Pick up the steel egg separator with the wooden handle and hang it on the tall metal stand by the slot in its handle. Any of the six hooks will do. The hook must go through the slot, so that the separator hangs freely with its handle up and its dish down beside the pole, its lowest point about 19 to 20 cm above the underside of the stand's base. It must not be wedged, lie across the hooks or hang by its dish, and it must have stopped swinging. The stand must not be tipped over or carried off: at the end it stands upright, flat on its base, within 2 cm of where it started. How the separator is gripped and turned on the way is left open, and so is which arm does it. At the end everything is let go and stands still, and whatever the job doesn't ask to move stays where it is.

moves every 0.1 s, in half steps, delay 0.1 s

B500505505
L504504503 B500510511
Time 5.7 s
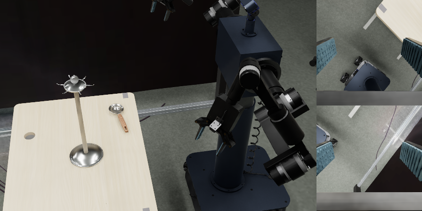C539 R497783775472596496426481565086 L539780530468595494426479563086 E500537

L504504503 B500514515
B500517518
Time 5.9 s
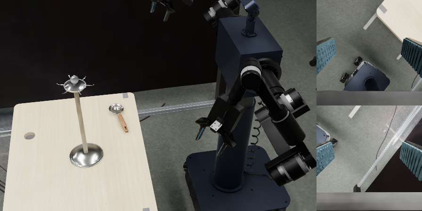C539 R496783774472596496426481565086 L540780529468595494425479563086 E500537

B500518520
B500519520
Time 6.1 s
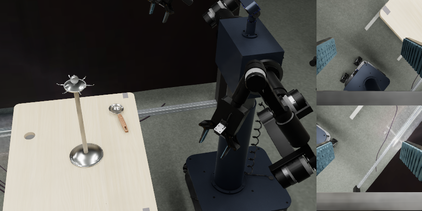C539 R495783769472596496425481563086 L543780525468595493424479561086 E500537

B500519520
B499519520
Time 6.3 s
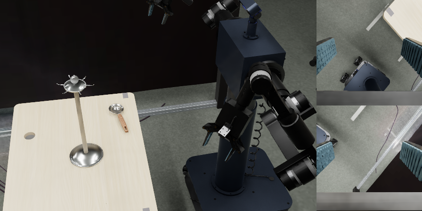C539 R493783764472596495423481561086 L546780521468595493423479560086 E500537

B499518520
B499518520
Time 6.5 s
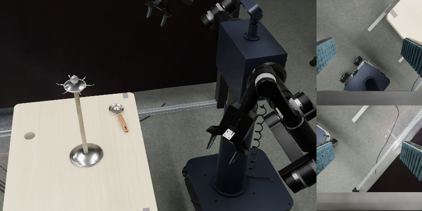C539 R491783759472596494422481560086 L550780517469595492421479558086 E500537

B499518520
B499518520
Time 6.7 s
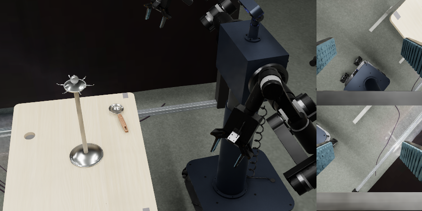C539 R490783756472596494421481559086 L552780515469595492421479557086 E500537

B499519520
B498519520
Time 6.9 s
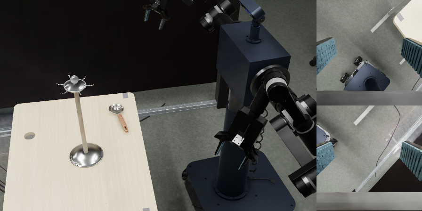C539 R489783750473596493420481557086 L556780510469595491419479555086 E500537

B498519521
B498519521
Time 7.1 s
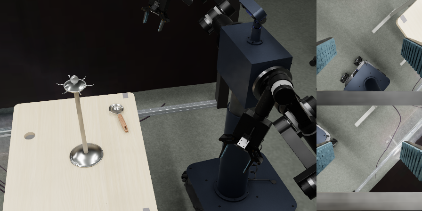C539 R488783745473596493419481555086 L560780507469595490418479554086 E500537

B499518520
B499518520
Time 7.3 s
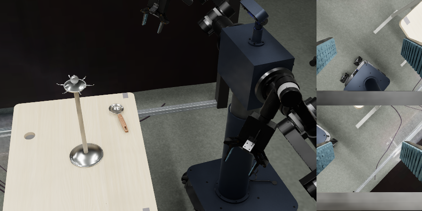C539 R487783740473596492418481554086 L563780504469595490417479552086 E500537

B499518520
B499518520
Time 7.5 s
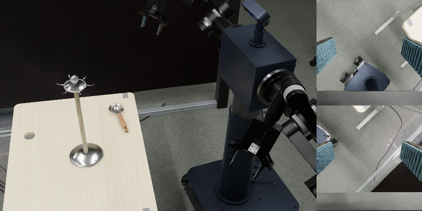C539 R486783737473596492417481553086 L566780501470595489416479551086 E500537

B499519520
B499519520
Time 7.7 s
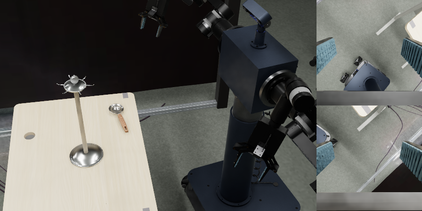C539 R485783732473596491416481551086 L570780498470595489415479549086 E500537

B498519520
B498519520
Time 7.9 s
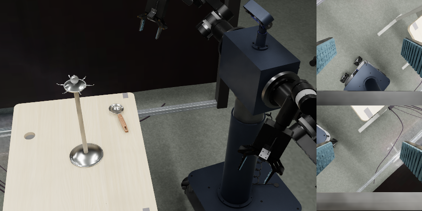C539 R484783727473596491415481549086 L573780495470595488415479548086 E500537

B498518520
B499518520
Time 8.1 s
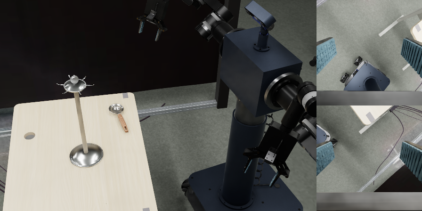C539 R484783723474596490414481548086 L577780492470595487414479546086 E500537

B499518521
B499519521
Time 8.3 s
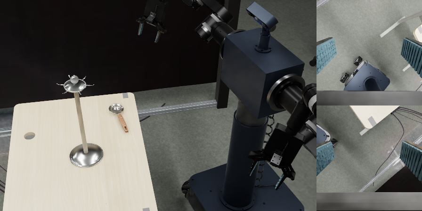C539 R483783717474596490413481546086 L582780488470595487413479544086 E500537

B499514515
B499509509
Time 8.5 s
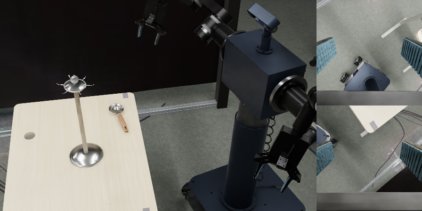C539 R483783712474596489412481544086 L586780486471595486412479542086 E500537

hold
hold
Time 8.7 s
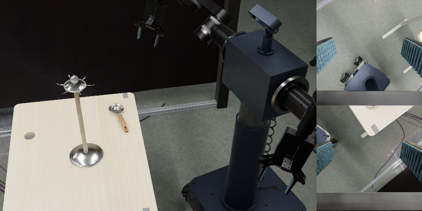C539 R482783710474596489412481543086 L587780485471595486411479541086 E500537

hold
hold
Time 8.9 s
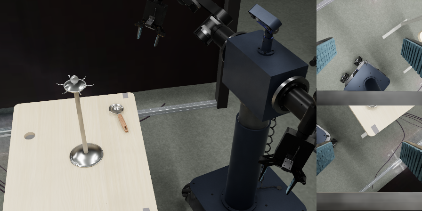C539 R482783710474596489412481543086 L587780485471595486411479541086 E500537

R492502494501496498500
R474506475502486496500
R452516447503474495500
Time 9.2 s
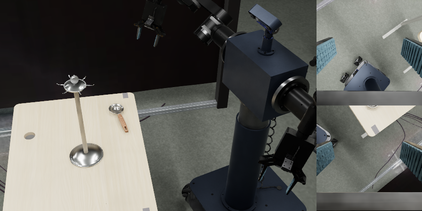C539 R480783708476596488410482540086 L587780485471595486412479542086 E500537

R432532419504464491500
R417556395504456486500
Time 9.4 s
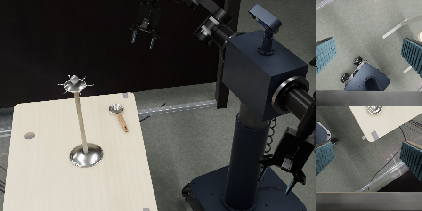C539 R475785703479597487406483531086 L587780485471595486412479542086 E500537

R413584371502450486500
R420614354501448485500
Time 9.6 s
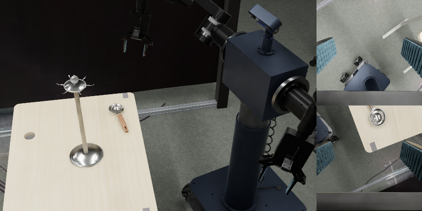C539 R466791691485598485402487514086 L587780485471595486412479542086 E500537

R435638348498450486500
R453656350495452487500
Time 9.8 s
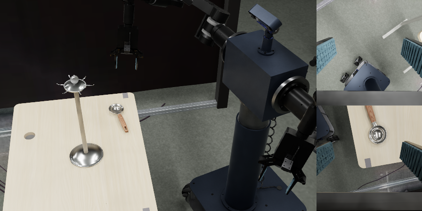C539 R455807671495598481401493490086 L587780485471595486411479541086 E500537

R476660363495458487500
R493648384494466489500
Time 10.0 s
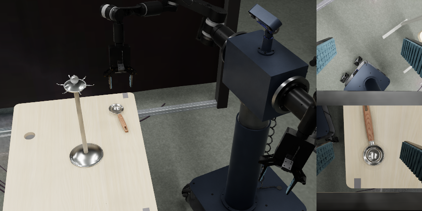C539 R452819660501598480403496477086 L587780485471595486411479541086 E500537

R506620412495476491500
R509574449498486495500
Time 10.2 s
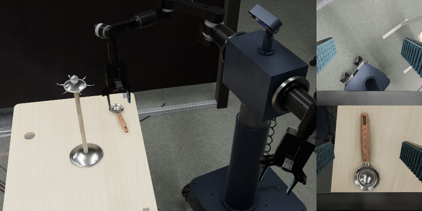C539 R452833649507597478406499466086 L588780485471595486411479541086 E500537

R505530480499494497500
R500506496
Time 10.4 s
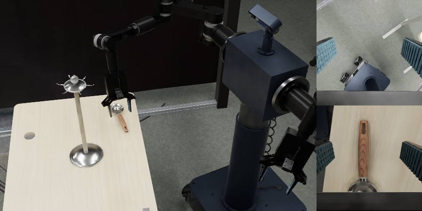C539 R453840644510597478408501462086 L588780485471595486411479541086 E500537

hold
hold
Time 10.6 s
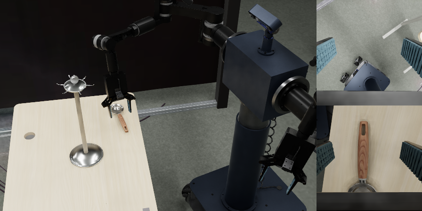C539 R453840644510597478408501462086 L588780485471595486411479541086 E500537

hold
R504528500500502500500
R514582498500506500500
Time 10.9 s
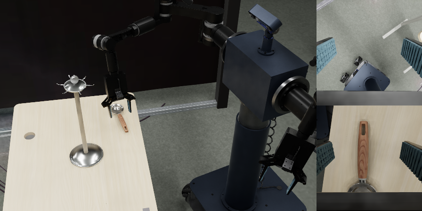C539 R453841644510597477408500462086 L588780485471595486411479541086 E500537

R520592500
R512550503
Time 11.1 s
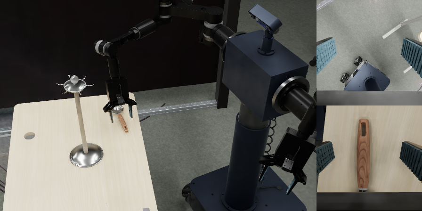C539 R456852643510597477407501463086 L588780485471595486411479541086 E500537

R502512501
hold
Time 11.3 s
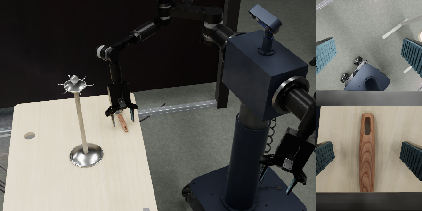C539 R456854644510597477407501463086 L588780485471595486411479541086 E500537

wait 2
R500500500500502500460
R500500500500502500460
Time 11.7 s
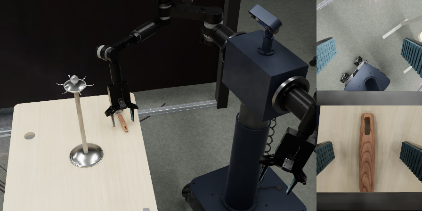C539 R456854643510597477407501464082 L588780485471595486411479541086 E500537

R500500500500500500460
R500500500500500500460
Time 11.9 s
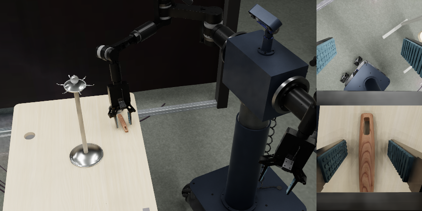C539 R456854643510597477407501464038 L588780485471595486411479541086 E500537

R500500500500500500463
R500500500500500500477
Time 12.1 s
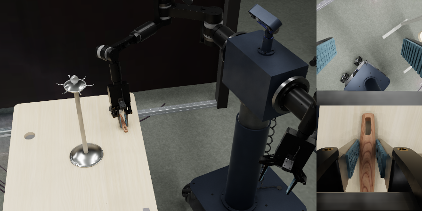C539 R456854643509597477407501464024 L588780485471595486411479541086 E500537

R500500500500500500478
R500500500500500500478
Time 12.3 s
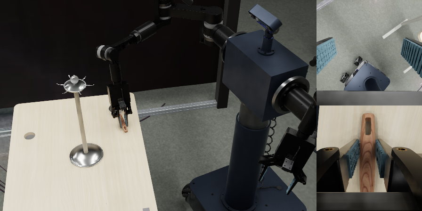C539 R456854643509597477407501464023 L588780485471595486411479541086 E500537

R500500500500500500478
R500492500
R500486500
R500478500
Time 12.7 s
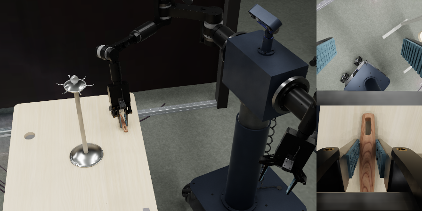C539 R455853643509597477407501464023 L588780485471595486411479541086 E500537

R500472500
R500470500
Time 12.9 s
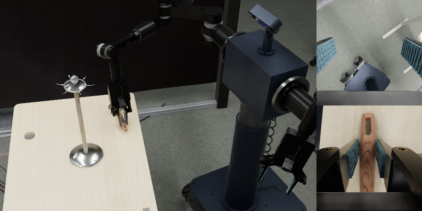C539 R455850644509597477407500464023 L588780485471595486411479541086 E500537

R500482500
R500494500
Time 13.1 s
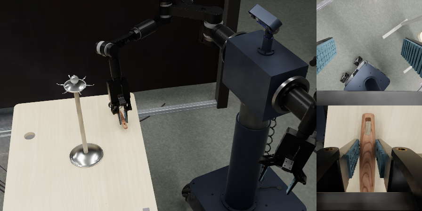C539 R455848644509597477407500464023 L588780485471595486411479541086 E500537

hold
hold
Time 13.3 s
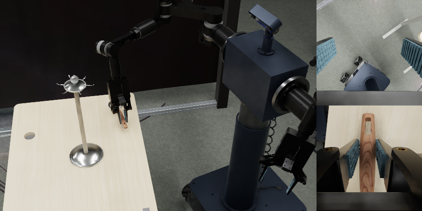C539 R455848644509597477407500464023 L588780485471595486411479541086 E500537

hold
R501500498502502501490
R505496494505504503490
R510490489512506503490
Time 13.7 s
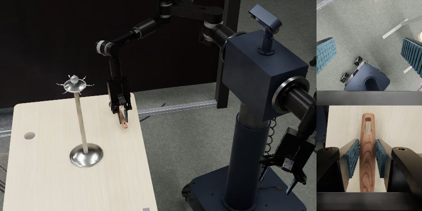C539 R456847644508597479406500466023 L588780485471595486411479541086 E500537

R512486484517510506490
R513480477521514508490
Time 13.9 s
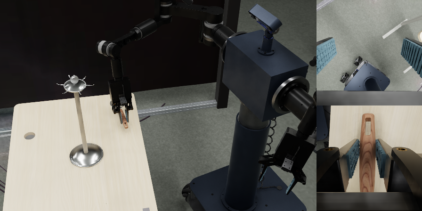C539 R457846643507598483405501469023 L587780485471595486411479541086 E500537

R512472475523518513490
R510466474525522518490
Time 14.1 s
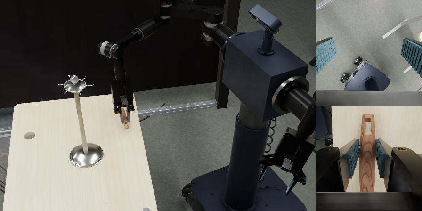C539 R458844641503599490403500475023 L587780485471595486411479541086 E500537

R507460475523522522490
R506454474521524525490
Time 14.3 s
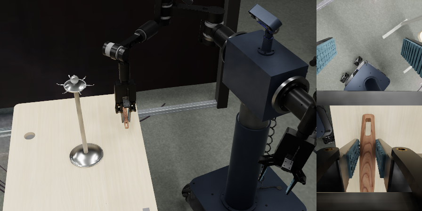C539 R459841638495600499401495484023 L587780485471595486411479541086 E500537

R505450476519524529490
R503448475515522529490
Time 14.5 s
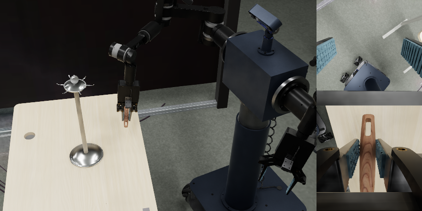C539 R460836636486599508401487493023 L587780485471595486411479541086 E500537

R502450477511520527490
R503456479508518526490
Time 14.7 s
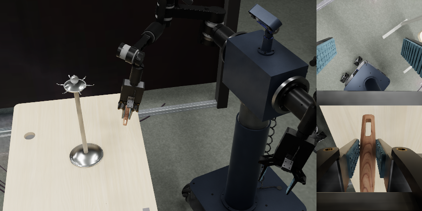C539 R460831634477596514403477501023 L587780485471595486411479541086 E500537

R503466484504514520490
R502478492501508512490
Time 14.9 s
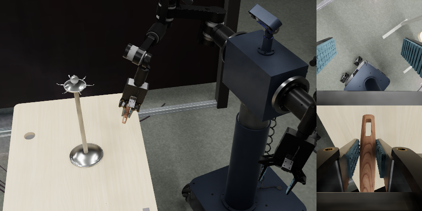C539 R460827632470594518405469506023 L587780485471595486411479541086 E500537

R500492496
hold
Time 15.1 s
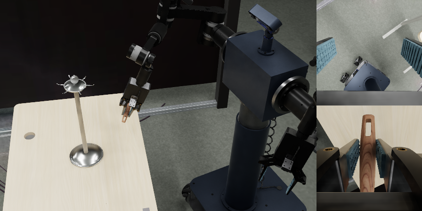C539 R460825631468593519406466508023 L587780485471595486411479541086 E500537

hold
hold
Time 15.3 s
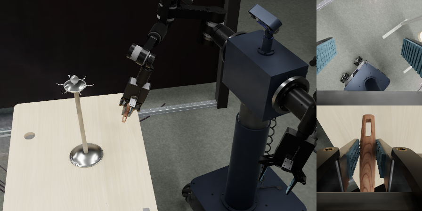C539 R460825631468593519407465508023 L587780485471595486411479541086 E500537

hold
R497500501501500503490
R490500502501504507490
R480502504500510513490
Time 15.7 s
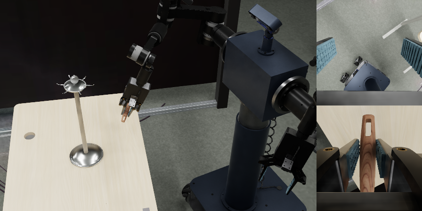C539 R459824631466592520407464509023 L587780485471595486411479541086 E500537

R469502505500514520490
R462502506500516524490
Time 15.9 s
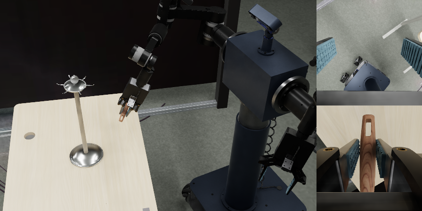C539 R457824632462590521410458514023 L587780485471595486411479541086 E500537

R454498505497520530490
R449494500494522537490
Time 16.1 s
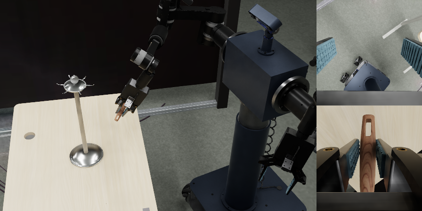C539 R452824633455586524416450520023 L587780485471595486411479541086 E500537

R446488497492522540490
R446480492489520543490
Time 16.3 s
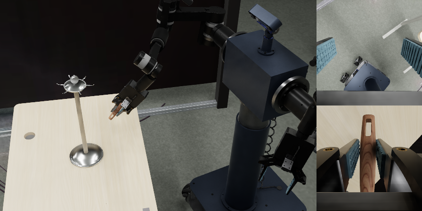C539 R446823633445580526426439529023 L587780485471595486411479541086 E500537

R447470486484520548490
R448462478478518552490
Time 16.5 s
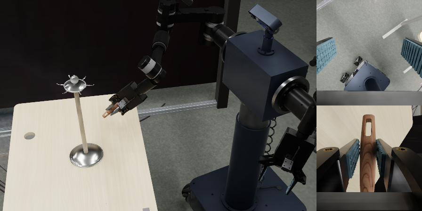C539 R441821632435571527440430538023 L587780485471595486411479541086 E500537

R455454468473516553490
R462446462469512552490
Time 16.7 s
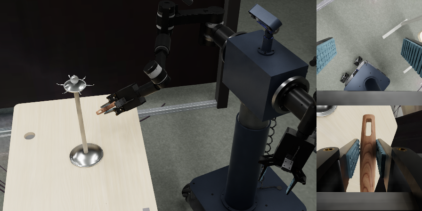C539 R434815629421556526462423552023 L587780485471595486411479541086 E500537

R470438455465508552490
R480432449462506553490
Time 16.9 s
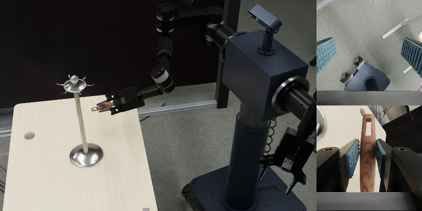C539 R431810625415547523475424561023 L587780485471595486411479541086 E500537

R491428443458502551490
R503424442456498548490
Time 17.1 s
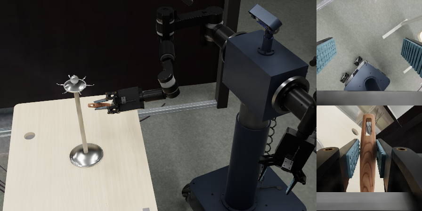C539 R429801618406529518494434575023 L587780485471595486411479541086 E500537

R512422442455494545490
R520422443454490540490
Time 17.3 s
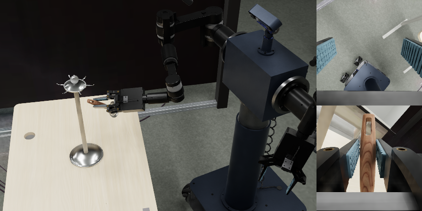C539 R430794614403519514501445583023 L587780485471595486411479541086 E500537

R528424445456488537490
R532428451458488533490
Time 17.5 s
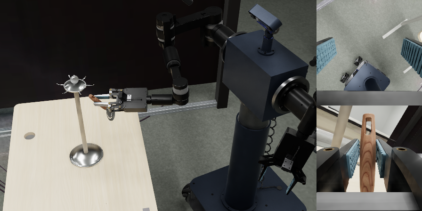C539 R432784607400503507506464593023 L587780485471595486411479541086 E500537

R537434455460486530490
R538442462464486525490
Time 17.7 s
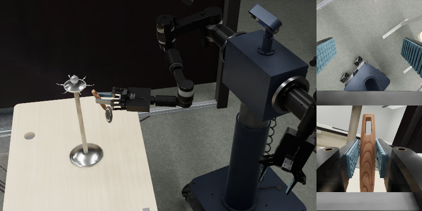C539 R435779604400495504505476597023 L587780485471595486411479541086 E500537

R535450468470488521490
R530458474477490516490
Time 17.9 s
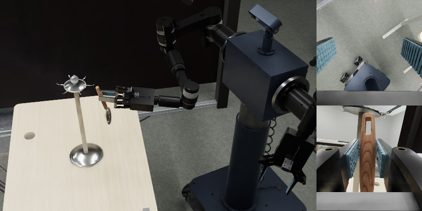C539 R440771599401485500501492600023 L587780485471595486411479541086 E500537

R524470482483492512490
R515482492490494506490
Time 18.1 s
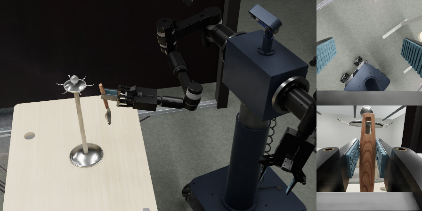C539 R442768597402480498498498600023 L587780485471595486411479541086 E500537

R506494496
hold
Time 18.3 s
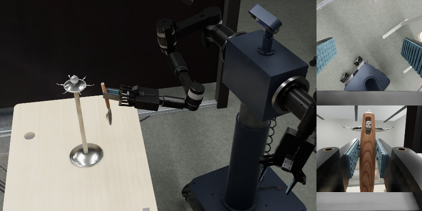C539 R444768596402480496496499600023 L587780485471595486411479541086 E500537

hold
hold
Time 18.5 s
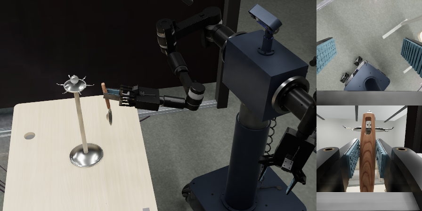C539 R444768596402480496496499600023 L587780485471595486411479541086 E500537

hold
R489494499
R467482504
R462478506
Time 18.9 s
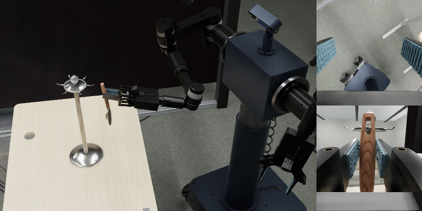C539 R442767596402480496496499600023 L587780485471595486411479541086 E500537

R480486504
R495494502
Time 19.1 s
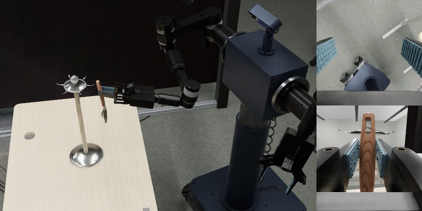C539 R438765597402479496496499600023 L587780485471595486411479541086 E500537

hold
hold
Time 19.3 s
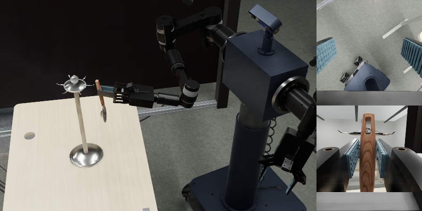C539 R438764597402479496496499600023 L587780485471595486411479541086 E500537

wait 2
R499500497
R496502494
R494500493
R497500496
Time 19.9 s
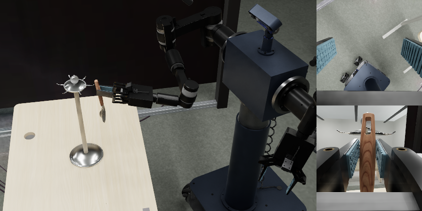C539 R437764597402479497497499600023 L587780485471595486411479541086 E500537

hold
hold
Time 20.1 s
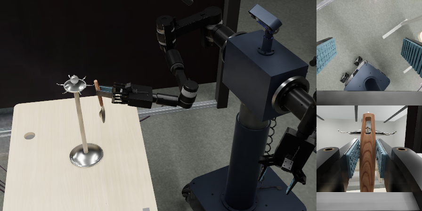C539 R437764597402479497497499600023 L587780485471595486411479541086 E500537

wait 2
R495500497
R490500498
R490500498
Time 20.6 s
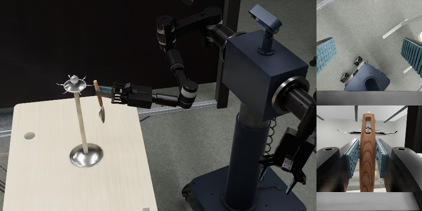C539 R436765596402479497497499600023 L587780485471595486411479541086 E500537

R491500500
R489500499
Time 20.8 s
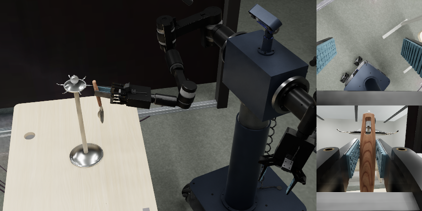C539 R435765596402479497497499600023 L587780485471595486411479541086 E500537

R487500499
R488500501
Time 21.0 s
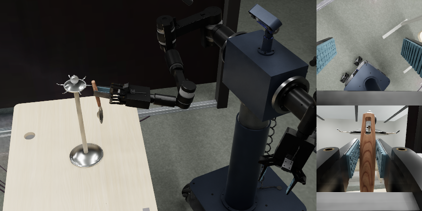C539 R434765596402479496496499600023 L587780485471595486411479541086 E500537

R491500500
R492500498
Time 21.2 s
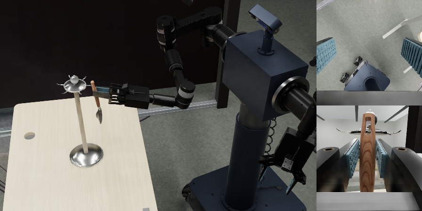C539 R433765596402479496496499600023 L587780485471595486411479541086 E500537

R491500500
R493500501
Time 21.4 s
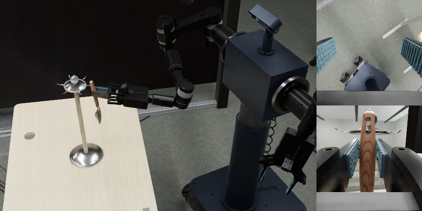C539 R432765596402479496496499600023 L587780485471595486411479541086 E500537

R494502499
R494502499
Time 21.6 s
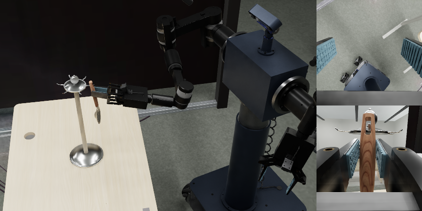C539 R431765596402479496496499600023 L587780485471595486411479541086 E500537

R494500499
R496500500
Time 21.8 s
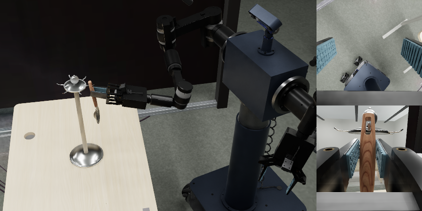C539 R431765596402479496496499600023 L587780485471595486411479541086 E500537

R496500500
R496500500
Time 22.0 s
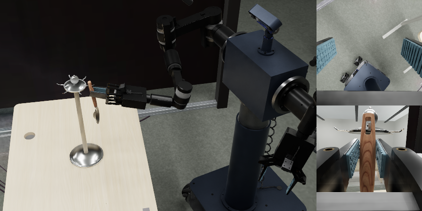C539 R430765595402479496496499600023 L587780485471595486411479541086 E500537

R496500500
R496502500
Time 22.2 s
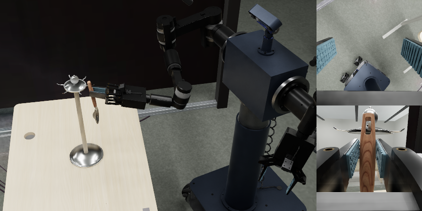C539 R430765595402479496496499600023 L587780485471595486411479541086 E500537

R497504501
R500506500
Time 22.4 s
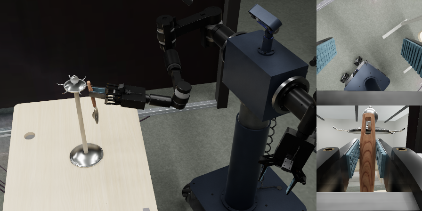C539 R430765595402479496496500600023 L587780485471595486411479541086 E500537

R500506500
R500506500
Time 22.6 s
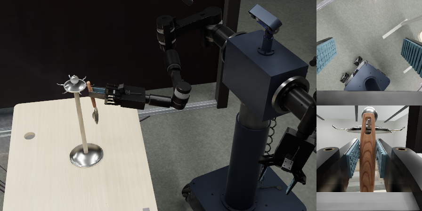C539 R430765596402479496496500600023 L587780485471595486411479541086 E500537

R500504500
hold
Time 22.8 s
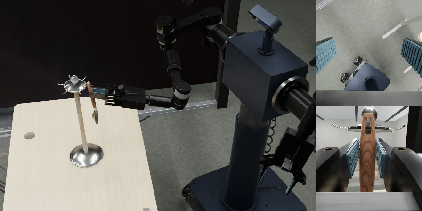C539 R430766596402480496496500600023 L587780485471595486411479541086 E500537

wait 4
R500500500500500500529
R500500500500500500529
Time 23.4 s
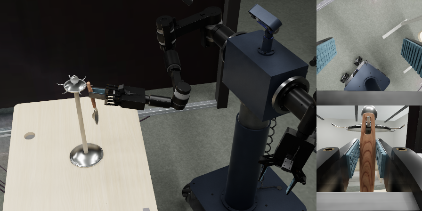C539 R430766596402479496496500600023 L587780485471595486411479541086 E500537

R500500500500500500527
R500500500500500500510
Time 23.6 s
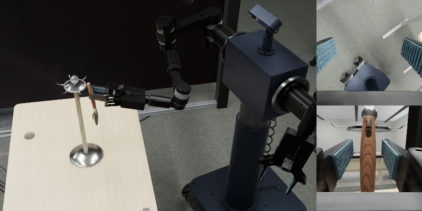C539 R429766596402479496496500600050 L587780485471595486411479541086 E500537

hold
hold
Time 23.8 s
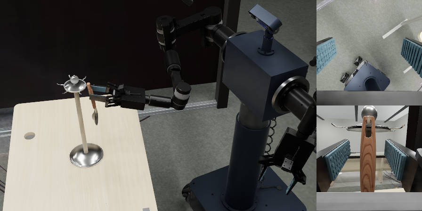C539 R429766596402479496496500600050 L587780485471595486411479541086 E500537

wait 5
R534500498
R597500501
R609502503
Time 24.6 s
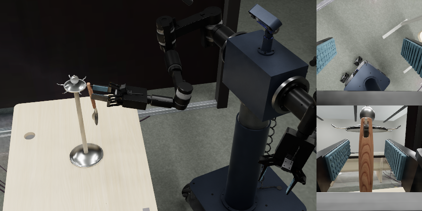C539 R438766596402479497497500600050 L587780485471595486411479542086 E500537

R557502500
R513500500
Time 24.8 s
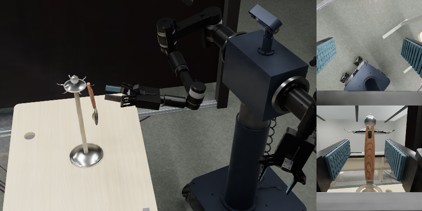C539 R445766596402479496496500600050 L587780485471595486411479541086 E500537

hold
hold
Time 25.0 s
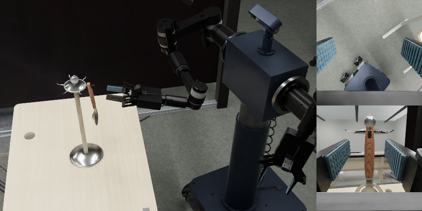C539 R446766596402479496496500600050 L587780485471595486411479541086 E500537

hold
hold
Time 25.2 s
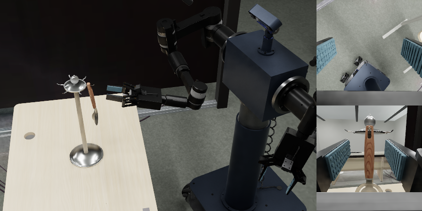C539 R446766596402479496496500600050 L587780485471595486411479541086 E500537

hold
hold
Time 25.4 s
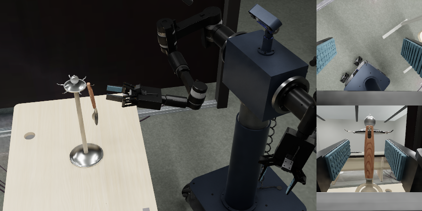C539 R446766596402479496496500600050 L587780485471595486411479541086 E500537

hold
hold
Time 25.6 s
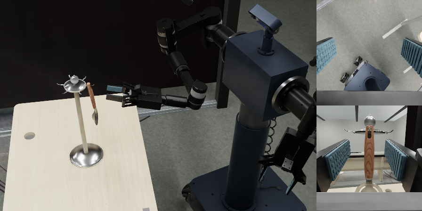C539 R446766596402479496496500600050 L587780485471595486411479541086 E500537

hold
hold
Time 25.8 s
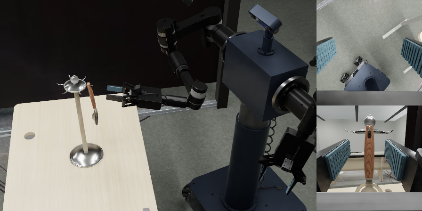C539 R446766596402479496496500600050 L587780485471595486411479541086 E500537

hold
hold
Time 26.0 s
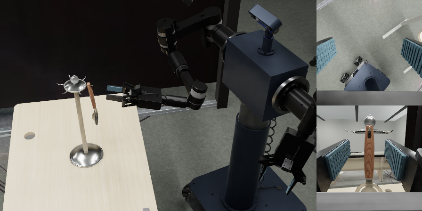C539 R446766596402479496496500600050 L587780485471595486411479541086 E500537

done
